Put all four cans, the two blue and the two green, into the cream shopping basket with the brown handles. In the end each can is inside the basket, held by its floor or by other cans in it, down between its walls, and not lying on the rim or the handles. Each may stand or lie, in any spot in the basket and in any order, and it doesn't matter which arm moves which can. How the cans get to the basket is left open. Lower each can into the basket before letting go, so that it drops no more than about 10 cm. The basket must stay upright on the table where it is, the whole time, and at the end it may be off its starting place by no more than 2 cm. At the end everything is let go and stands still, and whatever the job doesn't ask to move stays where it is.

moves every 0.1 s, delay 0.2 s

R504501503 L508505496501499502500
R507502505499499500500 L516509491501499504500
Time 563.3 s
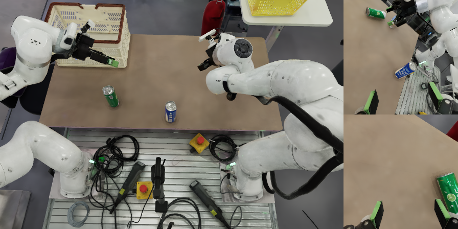C565 R550727425482585549580484558087e598618302 L453686389586552496536435433088e366630277

R516506512495497499500 L534518482503496512500
R522508517493496499500 L544524478504494517500
R528508523490495498500 L549527475506493522500
R529510523488493497500 L546526476505493523500
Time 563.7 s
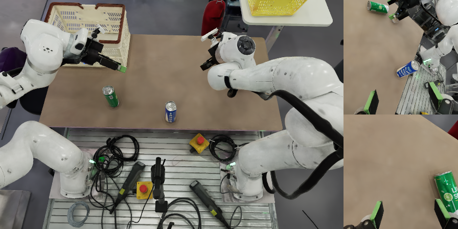C565 R558730430482589542577487562087e598618308 L467695382574567503551447433088e370630274

R530509523486492497500 L545525478505492525500
R531509524487493497500 L545525479505492526500
R529509522488493496500 L544525481505492525500
R527509521490494496500 L545524480504492524500
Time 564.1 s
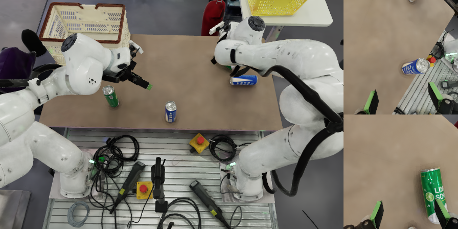C565 R570734438483595525571494570087e597619319 L484705372549586513570470436088e380629272

R522507518493496497500 L543523480503493520500
R519505515495497498500 L541521482503495517500
R511503509497498500500 L528514489502497511500
R508501507498499500500 L519509493501498506500
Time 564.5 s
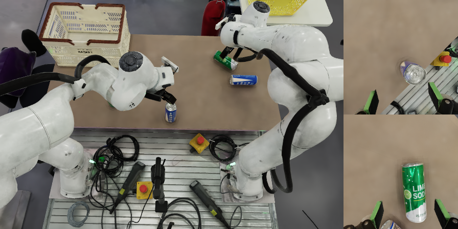C565 R579738445487598513566499575087e594622329 L501715364520596520581495442088e396626276

R503500503 L506502499
L501501499
hold
hold
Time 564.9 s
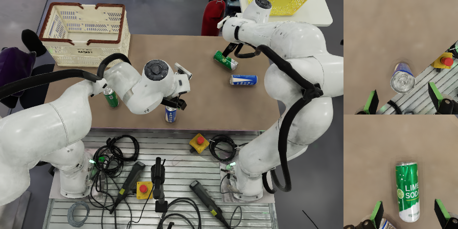C565 R581738447487598511565500576087e594623333 L506717362515597521582500443088e403624280

hold
R501512499 L498512500
R502524498500499500500 L497524501
R501539499500498500500 L499538501
R500542501 L502542502
R499531502501499501460 L502532501500500500460
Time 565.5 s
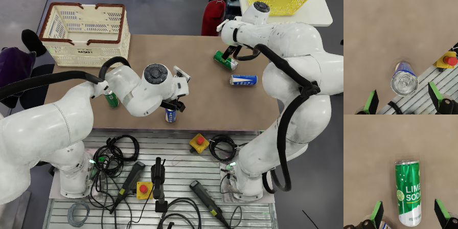C565 R582749446487599510564501577087e592625337 L505728362515597521582500443088e405624283

R499518501501499501460 L502519501501500500460
R499504500500500501460 L502505501501500500460
R499500500500500500460 L502502500501500500460
R500500500500500500460 L501501501500500500460
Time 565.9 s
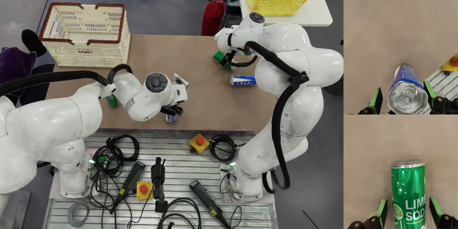C565 R582756446487599510563501578064e590627341 L505735362514597521582500443065e407623287

R500500500500500500460 L501501501500500500460
R500496500500501500460 L500489501500499500460
R499491500500501500460 L500478501500499500460
R495479501501501500490 L497453504500499500460
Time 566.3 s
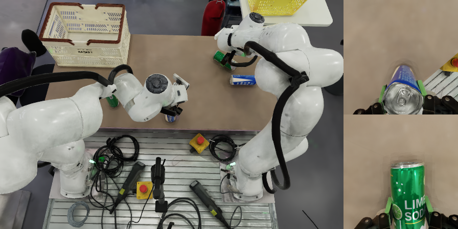C565 R582756446487599510564501577053e591626340 L505734362514597521583500443054e406623285

R492470500501502500490 L493438506499499500490
R483469499500503500490 L485433515499498500490
R478474499499504500490 L481438520499498500490
R468480502500505500490 L476446528499498500490
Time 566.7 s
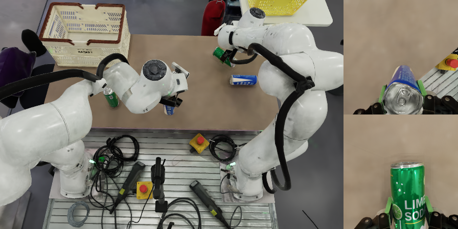C565 R577745446487599511566500575053e591624336 L501709367514597522584500446054e402625279

R464483502500505500490 L471449533500497500490
R459488500500505500490 L465457540500497500490
R459491500500506500490 L463463543500497500490
R458495502500507499490 L461470546500497500490
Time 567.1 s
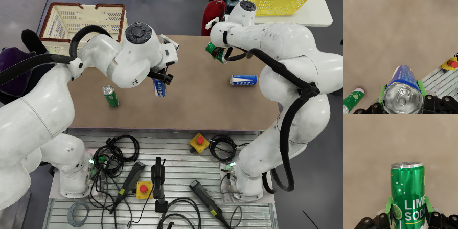C565 R561739446487599512572501570053e589624334 L487690382513597523587500451054e400625278

R458498503500507499490 L461473548500497500490
R457499503501507500490 L460479548499497500490
R458499502501507500490 L459482549499497500490
R458498502501507500490 L458486551500497500490
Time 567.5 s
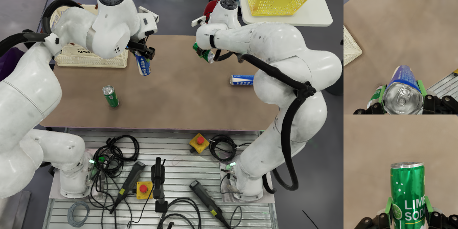C565 R545739446489599512578501563053e585625335 L472681400512597523589500455054e400623283

R457498503500507500490 L458488551500497500490
R457498503500507500490 L459492551500497500490
R458498503500507499490 L459493552500497500490
R457498502500507499490 L458495552500497500490
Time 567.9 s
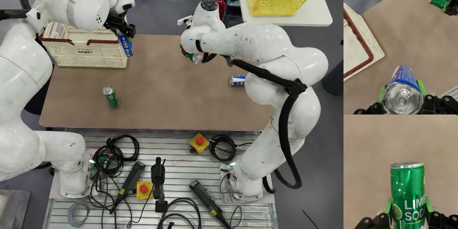C565 R525738446490599514585501553053e578628338 L451676424510597523592500461054e401620297

R457498503500507500490 L458495552501497500490
R457497503500507500490 L458496552501497500490
R458498503500506500490 L459497552500497500490
R457498503500506500490 L459497553
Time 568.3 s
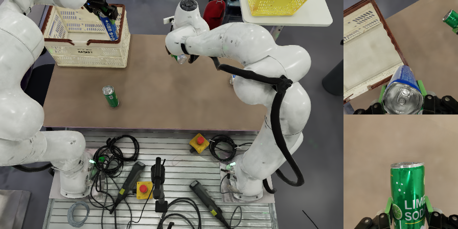C565 R509738446492599515589501545053e572632341 L434676442509597524594500466054e399620310

R457498503500506500490 L458496553500498500490
R460498503500505499490 L458495552500497500490
R461498502501504499490 L458496552
R469498502 L462496548500499500490
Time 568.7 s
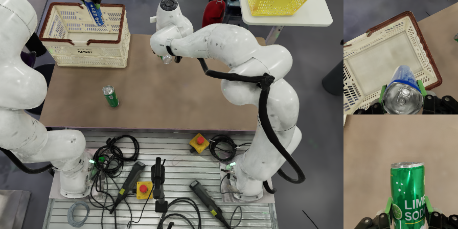C565 R489738446494599515593500537053e563638345 L413676466508597525595500470054e395623331

R475497502500502500490 L465497545
R485497502 L477495529500499500490
R489497502 L487495519
R495499501 L496496507
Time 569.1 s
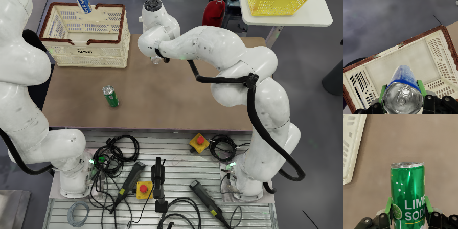C565 R480738446494599516594500535053e558642346 L399676482508597525596500472054e392628345

R498498501 L499497502
R499498501
R499498500 L501498500
R499498500 L501498500
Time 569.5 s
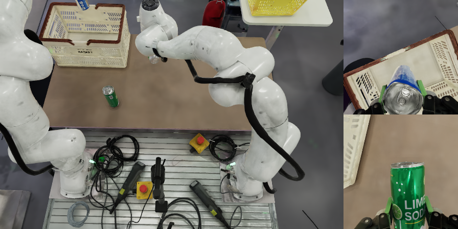C565 R479738447494599516594500535053e557643347 L399675483507597525596500472054e391629348

L501498500
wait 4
R500512499 L501511499
R499523499 L501521499
R499537500501501501490 L501545499
R498541501 L500559500
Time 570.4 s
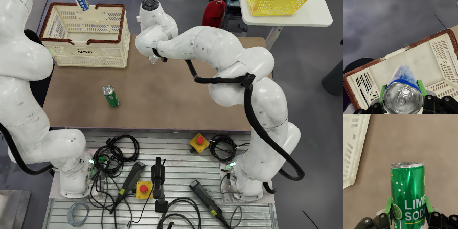C565 R480742446495599515594500535053e557644348 L399679483507597524596500472054e391629348

R499530501 L500570499500501500490
R499517501 L501568500
R499505501500500500517 L502563501
R499503500500500500517 L501561501
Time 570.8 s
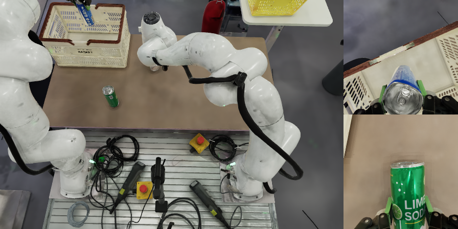C565 R479755446494598516594500534053e554647350 L399706482507597523596500471054e391630348

R500494500500502500517 L500550501
R501484500500504500510 L500540501
R510467497499509499500 L501524501
R518457494499513499500 L501516500
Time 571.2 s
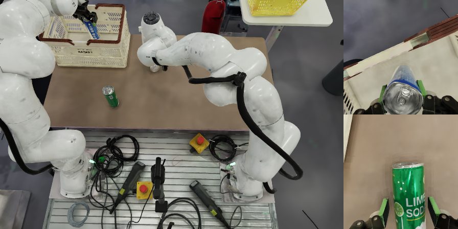C565 R480750447494599516596501529070e556645348 L399729483507597524596500471054e391632352

R532459490499516499500 L501507500501500500516
R542468487498518499500 L500503500501500500516
R550482485498519499500 L501489500500499500516
R551487485498521499500 L501477499500499500510
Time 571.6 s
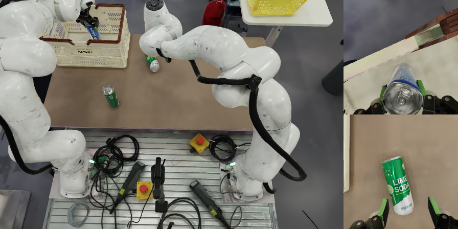C565 R493733443498599514600501505070e563636341 L399731483507597525596500471064e392632352

R552495484499522499500 L509454495499496500500
R551498485499522500500 L515442491499493500500
R551502485499523500500 L529441484498492500500
R551504485498524500500 L537449480498491501500
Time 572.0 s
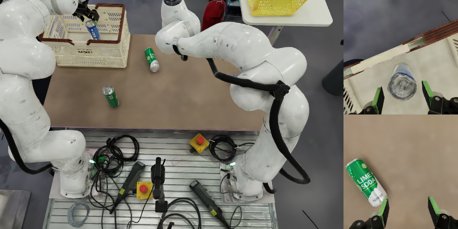C565 R512730438503599511597500476070e573628335 L402714482506597525597500476070e393630348

R550506485498524500518 L549466477498490501500
R549506485499524501518 L555473474498490501500
R550506485499524501514 L558485471498489500517
R550506485499524501505 L559491471498488501517
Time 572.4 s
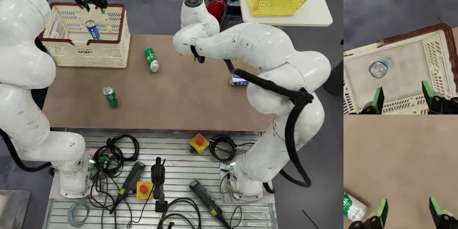C565 R534731433505600507582500442083e582623329 L422696473503597523599500490070e398626340

R550506486499523501500 L560501471498489501515
R550505486499523501500 L561505471498489501506
R551505485500523502500 L558514472499488500500
R551505485500523501500 L557521473499488500500
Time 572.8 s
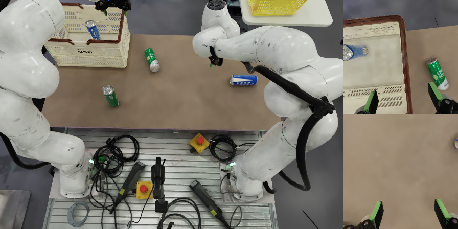C565 R555733427504600502556500417088e592620323 L449694460499598520600500507087e403625337

R552506484500522501500 L552536476499490500500
R552506485500520501500 L546543481499490500500
R554506485500519502500 L533554486499491500500
R554506484500518501500 L527559489499492500500
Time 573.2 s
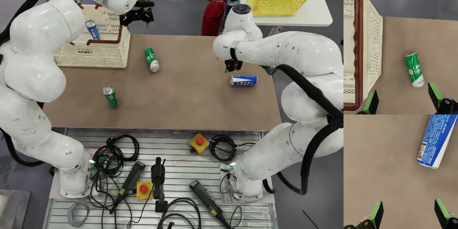C565 R580735421502600500522500402088e602619315 L473709449496598517597500524087e409627339

R548506486500514501500 L516560493500493500500
R541505488501511500500 L510558497500494500500
R528504492501507500500 L503541499500496500500
R518503495500504500500 L501527500
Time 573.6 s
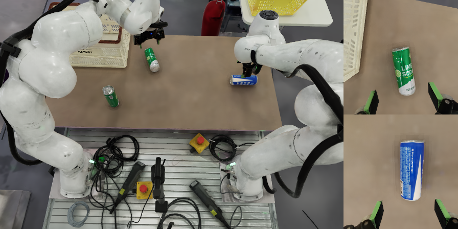C565 R600736416500600500502500400088e608619309 L479733446494599515594501533087e413630345

R506502498 L500509500
R502502499 L500503499
hold
hold
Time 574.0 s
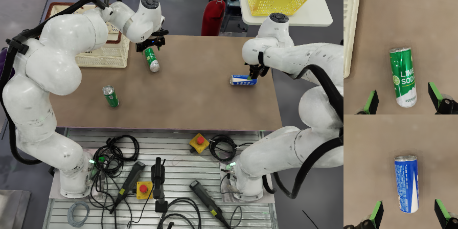C565 R603737415500600500499500400088e609619307 L479737446494599516594501534087e415632347

L500502499
L500502499
hold
hold
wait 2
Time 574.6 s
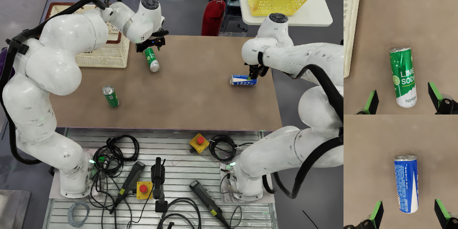C565 R603738415500600500499500400088e608619310 L479737446494599516594501534087e415633348

R501513501 L501513501
R501525501 L501525501
R502539501 L501540502
R501542502501499500500 L501543502
R500531501501499500460 L501531501501500499460
R500519501501499500460 L501518501501500499460
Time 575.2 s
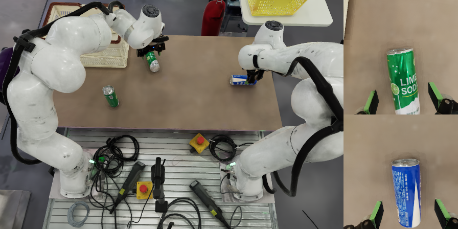C565 R603751415500600500499500400088e605619315 L479751447494599515594501534087e417635351

R500504501500500501460 L499504500501500500460
R501501500500500501460 L499501500500500501460
R500500500500500500460 L501500500500500500460
R500500500500500500460 L500500500500500500460
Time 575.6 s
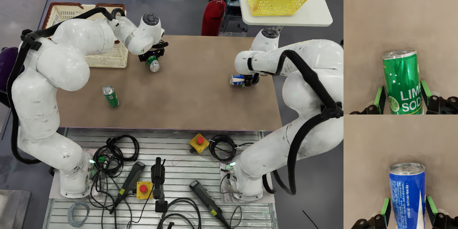C565 R603756415500600500500500400053e602619320 L480756447494598517594500534055e418637353

R498488500500498500460 L499492500500500500460
R496477500500497500460 L499484500500499500460
R481461499500494500490 L498463500500498500460
R468457498500492499490 L498449500499497500490
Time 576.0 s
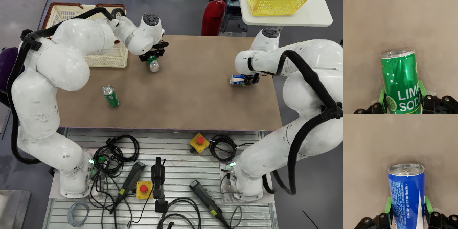C565 R602752415500600501502501400053e603619317 L479753447494598517594499534054e417635351

R448467498500490499490 L496440501499496500490
R438480498500489499490 L494442501499495500490
R433492498499487500490 L491445502499494500490
R433496499499486500490 L489444503499494500490
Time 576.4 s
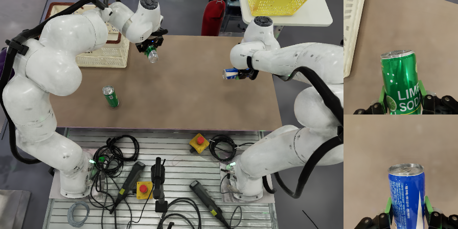C565 R578738414500600501520501402053e604618311 L477728448493598517591499541054e414630344

R435497500500485500490 L484445505499494500490
R434498500500484500490 L480447505499493500490
R434498499500483500490 L474453507499493500490
R434498501499483500490 L470455509499494500490
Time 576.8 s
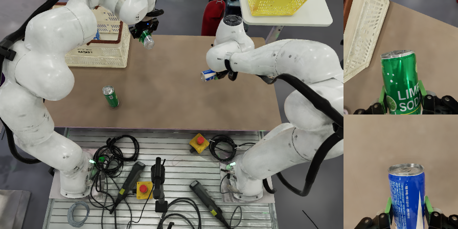C565 R553738412500600501539501408053e597619315 L471708450492598516587499549054e411627340

R434497501499484500490 L464463510499494500490
R434496500500484500490 L461469511499494500490
R434497500500483500490 L455479513499494500490
R433498499499484500490 L451483515499494499490
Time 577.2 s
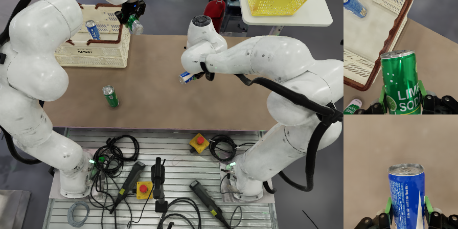C565 R525738412500600501561501421053e586621322 L455693454490598515582500558054e407626338

R433497501499485500490 L448486516500495499490
R433496501500485500490 L449487515500495499490
R433496500500486500490 L454495513500496500490
R433497500499488500490 L457502513499497500490
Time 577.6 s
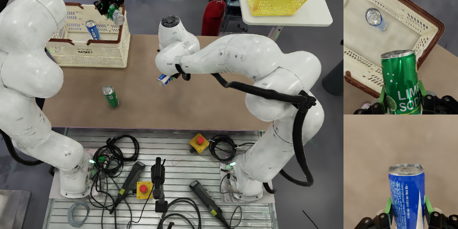C565 R496738410500600501578501438053e573626330 L433687460489598514576500565054e403625338

R437497502499490500490 L470514510499498499490
R442496502500492500490 L481521507500498499490
R461496501500495499490 L494520503
R476496501500497499490 L499514501
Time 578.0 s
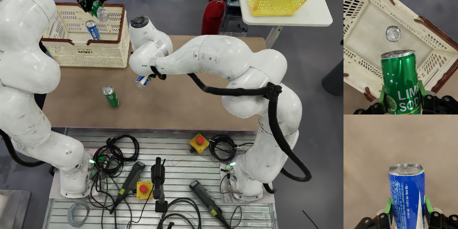C565 R467738409499600500588501452053e559635336 L418693464488599512573500569054e401625339

R492496503 L500503500
R498496503
R502497501 L500497500
R502497501
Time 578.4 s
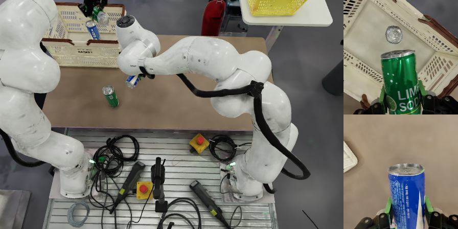C565 R463738409500600500588500453053e555639338 L418696465488598513573500569054e401625339

R501497501
R501497500
hold
hold
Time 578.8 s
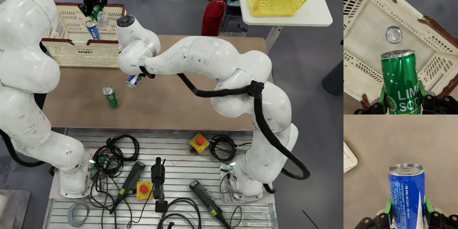C565 R463737409500600500588500453053e555639338 L418695465488598513573500569054e400625339

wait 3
R501511500 L500511500
R501523500 L500522500
R500537501 L500546501
R498541502 L500561502
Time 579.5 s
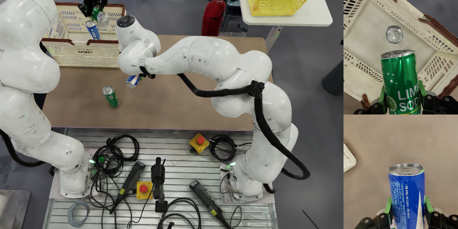C565 R464741409500600500588500453053e554640339 L418699464488599512573500569054e401626340

R498529501 L500570501
R499517501 L500568501
R499505501500500500517 L500563501
R500504501500500500517 L500561501
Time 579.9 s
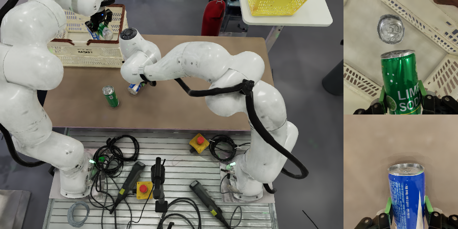C565 R464754409500600500588500453053e552643341 L418726464488599512573500568054e402628344

R500497501500500500517 L500550501
R500490501500500500510 L500540501
R505478500 L500523501
R509471499 L500516500
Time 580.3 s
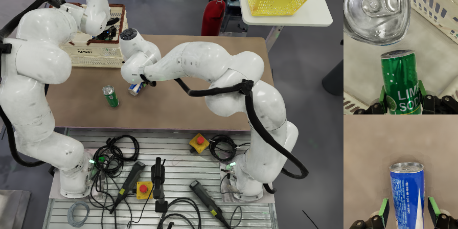C565 R464752409500600500588500453070e553642340 L418748464488599512573500568054e404632351

R517468499 L500507500500499500516
R523470498 L500504500500499500516
R532473498 L500490501500500500516
R537473498 L500480500500500500511
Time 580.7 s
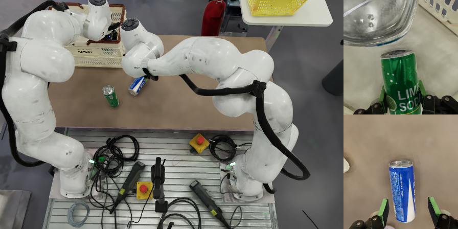C565 R470739409500600500588500453070e559636337 L418752464488599512573500569059e405633352

R542476497500500500518 L499457497499501499500
R544479497500500500518 L499442495
R545483497500499500515 L500433493498502498500
R546484498500499500505 L502436491497502499500
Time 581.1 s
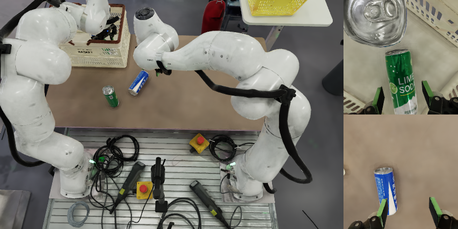C565 R489726409500600500588500453085e572627329 L418731464489599513574499567070e403629346

R546484497 L504440487497502498500
R545484497 L503440484497503498500
R544484497 L504441474497503498500
R543485498 L504445469497503498500
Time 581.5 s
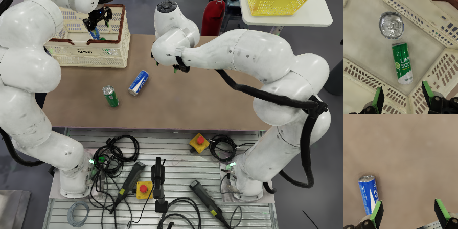C565 R505720409500600500589500454087e582622322 L419708460491599510576500565070e400624336

R536488498 L508458457497503498517
R529491498 L509468449497503498517
R517495498 L510488441497503498515
R511498499 L511501439498502498505
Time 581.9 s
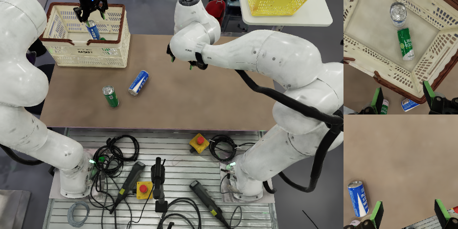C565 R522713408500600500589500454087e592619315 L422686440494600506580501560085e395620320

R504500500 L510518437498502498500
R502501500 L511523437499503498500
L511526437498503497500
L511526438498502497500
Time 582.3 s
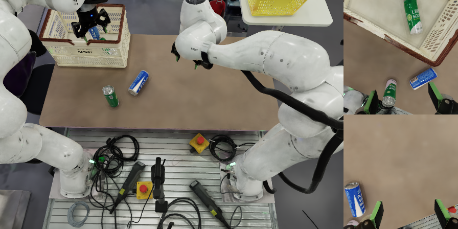C565 R524712408500600500589500454087e594619314 L427691414497600503582501557087e387620300

L510528440499502498500
L510532441499502499500
L509539453
L507544467499501498500
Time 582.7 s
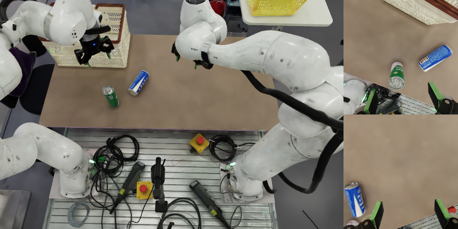C565 R524712408500600500589500454087e594619314 L431701392499600501584501554087e381623286

L504537485
L502525494
L501509500
L500504500
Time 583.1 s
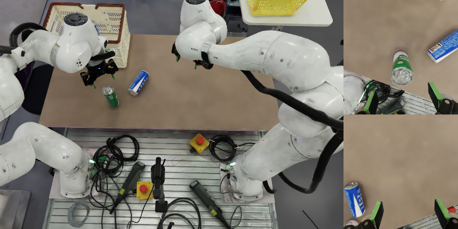C565 R524712408500600500589500454087e594619314 L432715383500600500585500553087e378626278

L501502500
L501502500
L501502500
L501502500
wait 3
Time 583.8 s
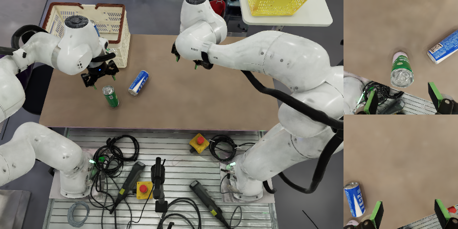C565 R524713408500600500589500454087e594619314 L433716383500600500585500553087e378626278

hold
L501513498
L502525496
L502539497
L501543499
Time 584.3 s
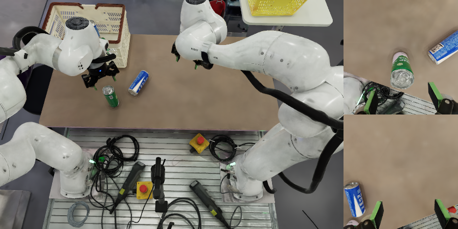C565 R524713408500600500589500454087e594619314 L433720382500600499585500553087e379626280

L500533501501500500460
L501520501501500500460
L501504501500500500460
L500501500500500501460
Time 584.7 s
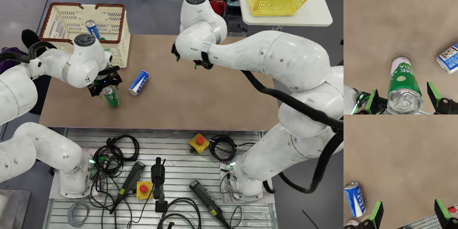C565 R524713408500600500589500454087e594619314 L433734382500600500585500553075e381624283

L500500500500500500460
L500499500500500500460
L499487501500500500460
L499475501500501500460
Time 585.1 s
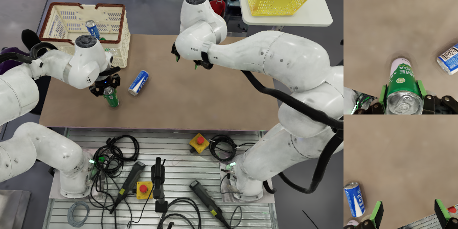C565 R524713408500600500589500454087e594619314 L433735382500600500585500553054e381624283

L497451505500503500460
L495437507500504500490
L492432515500504501490
L490435519499505501490
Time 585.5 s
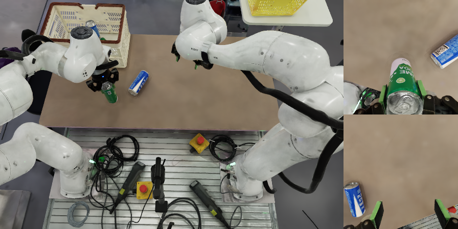C565 R524713408500600500589500454087e594619314 L433718384501600501586499550054e380625280

L487445527499506501490
L485450532499505501490
L481456540499505501490
L480458545499506500490
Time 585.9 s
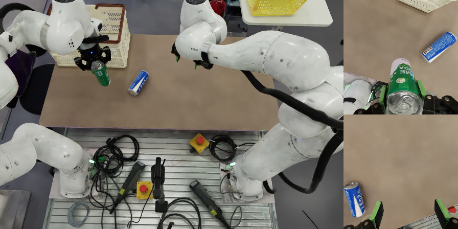C565 R524713408500600500589500454087e594619314 L428694394500600501590499544054e381624284

L476464552499507500490
L474469555499507501490
L473477559499506501490
L473481561500506500490
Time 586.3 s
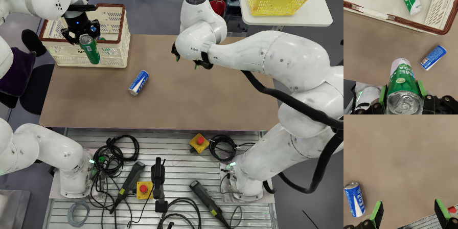C565 R524713408500600500589500454087e594619314 L417679418500600500594500534054e387620302

L472486562500506500490
L472489562499506500490
L475493558499504500490
L477496555499503500490
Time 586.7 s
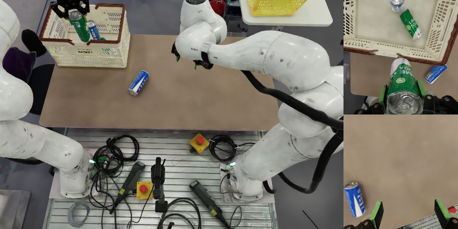C565 R524713408500600500589500454087e594619314 L406675440500600501596500527054e392621321

L485495536
L490495522
L497495506
L498496501
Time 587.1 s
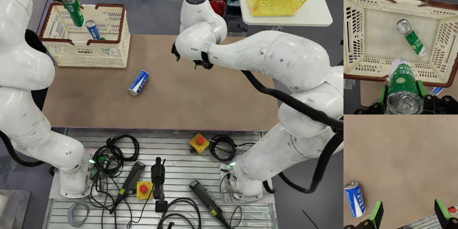C565 R524713408500600500589500454087e594619314 L399675457500600500597500524054e396625339

L500498499
L501498499
L500498499
L500498499
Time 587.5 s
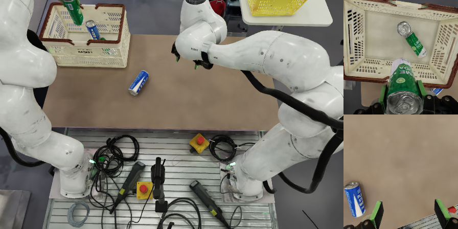C565 R524713408500600500589500454087e594619314 L398675458500600500597500524054e397626340

L500498499
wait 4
L500510500500501500490
L499521500
L499546500
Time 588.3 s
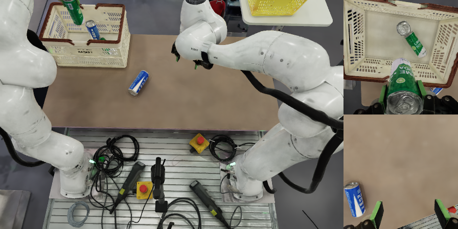C565 R524713408500600500589500454087e594619314 L398675458500600500597500524054e397625340

L499561500
L500569500
L500567501
L500563501
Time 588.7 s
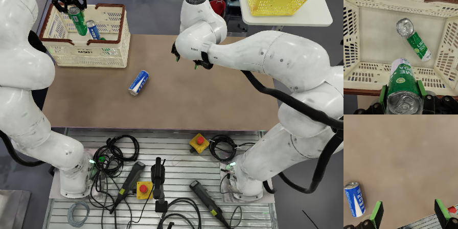C565 R524713408500600500589500454087e594619314 L398701457500600499597500523054e397625339

L500563501501501500490
L501552501
L500540501
L500523501
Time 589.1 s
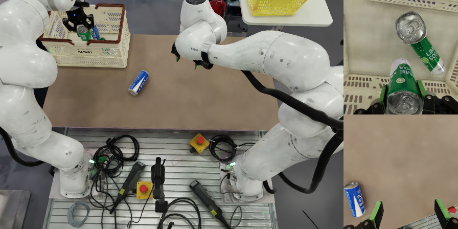C565 R524713408500600500589500454087e594619314 L398724457500600499597500523054e398626341

L500515501
L501508501500500500516
L501504501500500500516
L501491500500501500516
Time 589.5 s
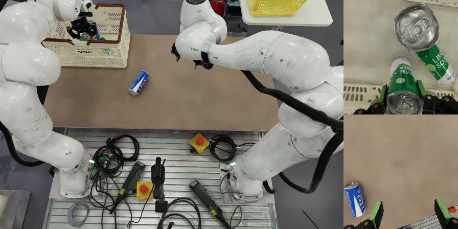C565 R524713408500600500589500454087e594619314 L398731457500600500597500523054e398627343

L501480500501502500511
L505459495501505500500
L509446491501507500500
L518443484501508501500
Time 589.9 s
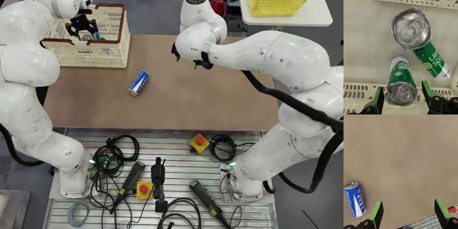C565 R524713408500600500589500454087e594619314 L399722458500600501598500519070e397626340

L525451479502509501500
L535467472502510501500
L539475468502510500500
L544486463502511500500
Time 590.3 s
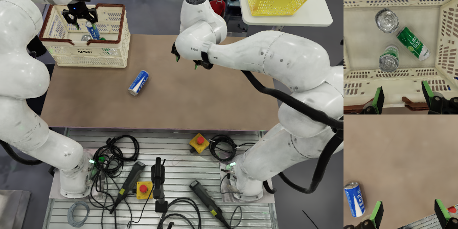C565 R524713408500600500589500454087e594619314 L410700450500600504600500505070e395622328

L548493461503512501500
L551503459504512501517
L551508461504512500517
L548517462503512499515
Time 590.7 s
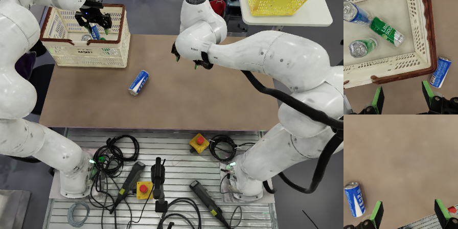C565 R524713408500600500589500454087e594619314 L433696432501600508599500485077e392619315

L547521464503512499505
L545532466504511499500
L542539468504511499500
L532551475503510499500
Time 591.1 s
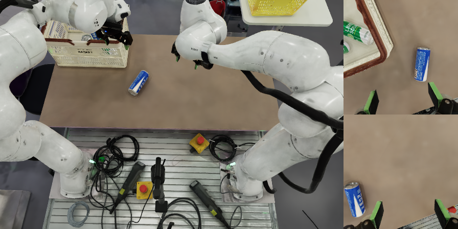C565 R524713408500600500589500454087e594619314 L451703419504599512595500469087e391619309

L526557481503509499500
L515558490502508499500
L510555494502507499500
L503537499501504499500
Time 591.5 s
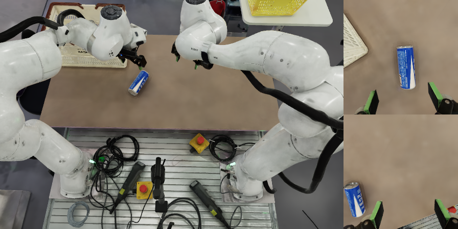C565 R524713408500600500589500454087e594619314 L463725410507599514590500456087e393619310

L501524500
L500509500
L501504500
hold
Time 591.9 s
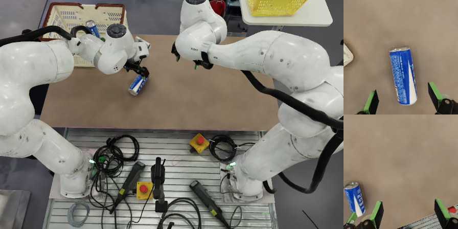C565 R524713408500600500589500454087e594619314 L464736409508599515588500453087e396619314

hold
L501514499
L501527498
L502542498
L502546500
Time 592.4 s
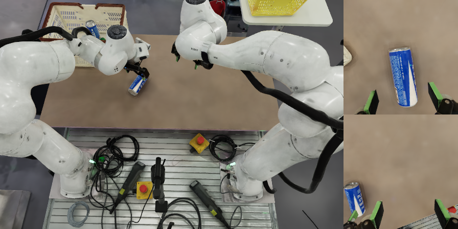C565 R524713408500600500589500454087e594619314 L464741409508599514588500453087e398620317

L501534501501500500460
L500521501501500500460
L499505500501500500460
L499502500501500500460
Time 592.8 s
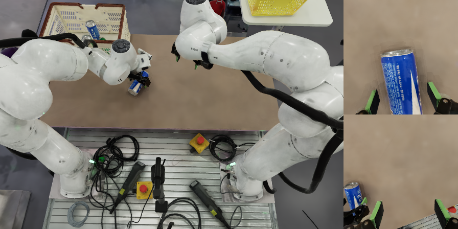C565 R524713408500600500589500454087e594619314 L464755409508599515588500453075e404621324

L499501500501500500460
L499501500500500500460
L499490499500500500460
L499478499500500500460
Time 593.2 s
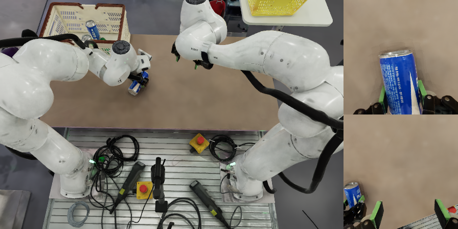C565 R524713408500600500589500454087e594619314 L464755409508598516588500453054e403621323

L498453500500501500460
L498437500500503500490
L494431503499505500490
L490435505499506500490
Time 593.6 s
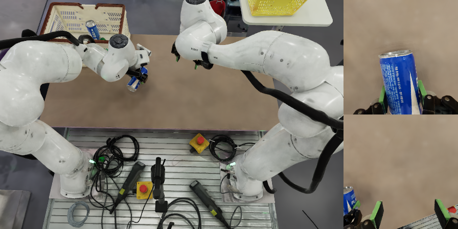C565 R524713408500600500589500454087e594619314 L463735410509598516587500450054e396620315

L483441512499507500490
L479441514499508500490
L470446519499508500490
L465450523499509500490
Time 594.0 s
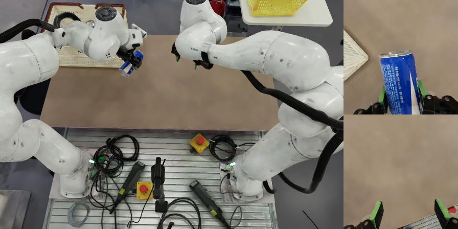C565 R524713408500600500589500454087e594619314 L457713414510598515582500442054e389619307

L459461528500509500490
L457467530499510500490
L452476533499510500490
L449481536499510500490
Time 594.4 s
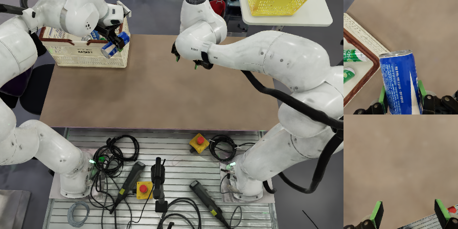C565 R524713408500600500589500454087e594619314 L437694426512598513572500430054e386619307

L447488539500510500490
L448492538500510500490
L447498539499509500490
L447500539499509500490
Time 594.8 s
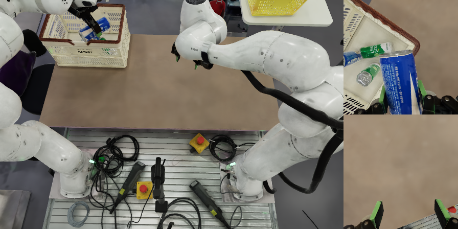C565 R524713408500600500589500454087e594619314 L417690439513598512562501422054e387620314

L446504539500509499490
L447506539500508499490
L451508535499506499490
L457508533499505500490
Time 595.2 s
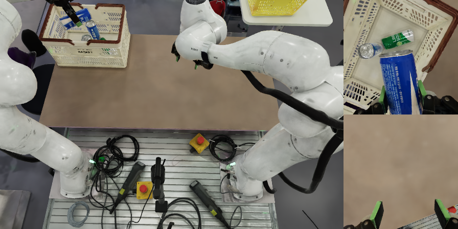C565 R524713408500600500589500454087e594619314 L390693456515598509552500414054e392622330

L472505523500504500490
L482502514
L495498505
L499498502
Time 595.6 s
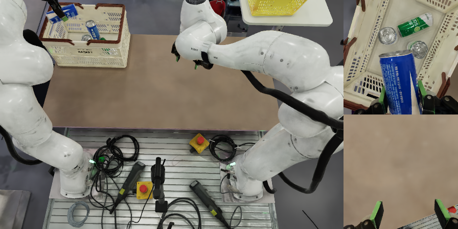C565 R524713408500600500589500454087e594619314 L379696465515599508548500412054e394626341

hold
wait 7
L500510500
L500521501
L500545502
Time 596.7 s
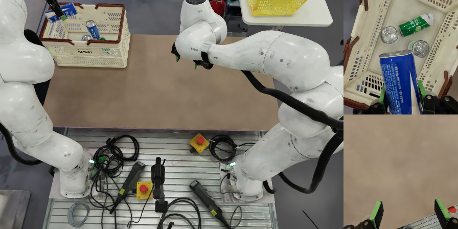C565 R524713408500600500589500454087e594619314 L379696465515599508548500412054e394626342

L501560502
L501569501
L500567501
L500562501
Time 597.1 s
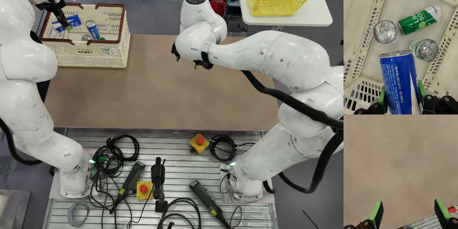C565 R524713408500600500589500454087e594619314 L379719465515599507548499412054e396628346

L499561501
L500550501
L500540501
L500522500
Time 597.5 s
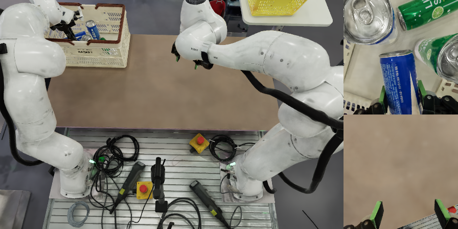C565 R524713408500600500589500454087e594619314 L379744465515599508548499412054e399632353

L500514500
L500506500500500499516
L500504500500500499516
L499493500500500500516
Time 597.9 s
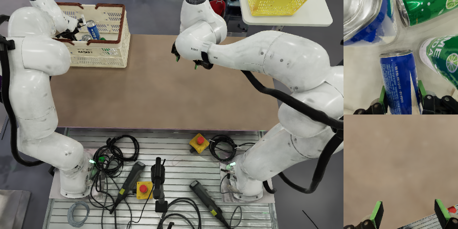C565 R524713408500600500589500454087e594619314 L379751465516598508548499412056e399635356

L500483499500500500511
L500461498
L499447497
L499438497499500501518
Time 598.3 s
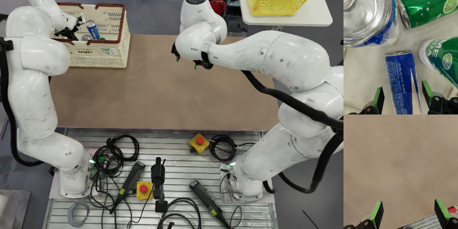C565 R524713408500600500589500454087e594619314 L379744466516598509548500412070e398633353

L499441497499500501517
L499443498499500501515
L499441498499500501505
L499447497
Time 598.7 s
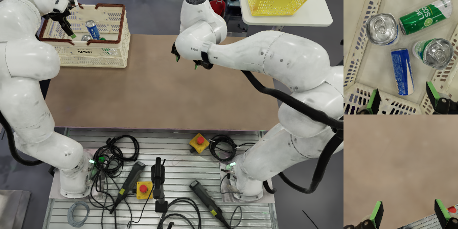C565 R524713408500600500589500454087e594619314 L379714466516598509547500412087e395628345

L500454498
L499472499
L499483499
L498496499
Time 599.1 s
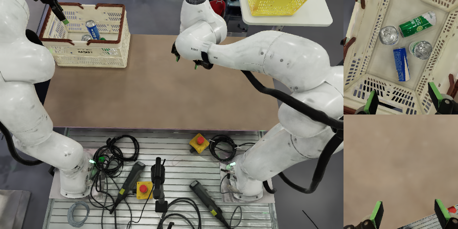C565 R524713408500600500589500454087e594619314 L379697466516598508547500412087e394626342

L499500499
L499502499
L499502499
L499502499
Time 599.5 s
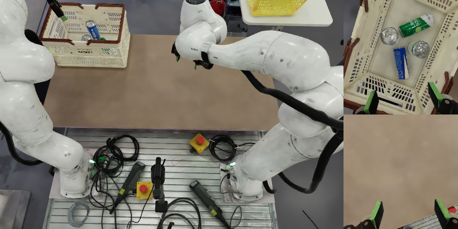C565 R524713408500600500589500454087e594619314 L379696465516598508547500412087e394626342

L499502499
hold
hold
hold
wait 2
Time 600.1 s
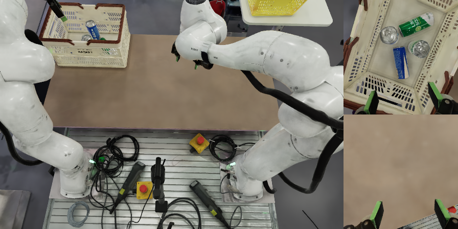C565 R524713408500600500589500454087e594619314 L379696465516598508547499412087e394627342

hold
hold
hold
hold
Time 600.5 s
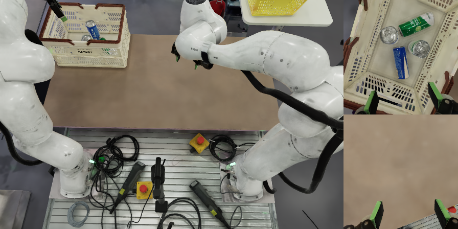C565 R524713408500600500589500454087e594619314 L379696465515598508547500412087e394626342

hold
hold
hold
hold
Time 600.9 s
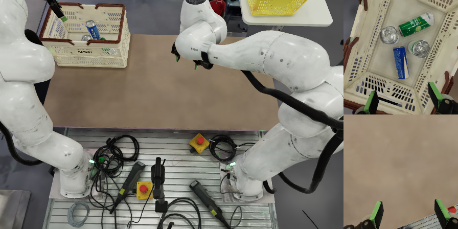C565 R524713408500600500589500454087e594619314 L379696465516598508547500412087e394626342

hold
hold
hold
hold
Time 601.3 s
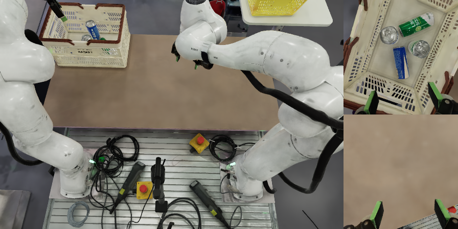C565 R524713408500600500589500454087e594619314 L379696465516598508547500412087e394626342

done
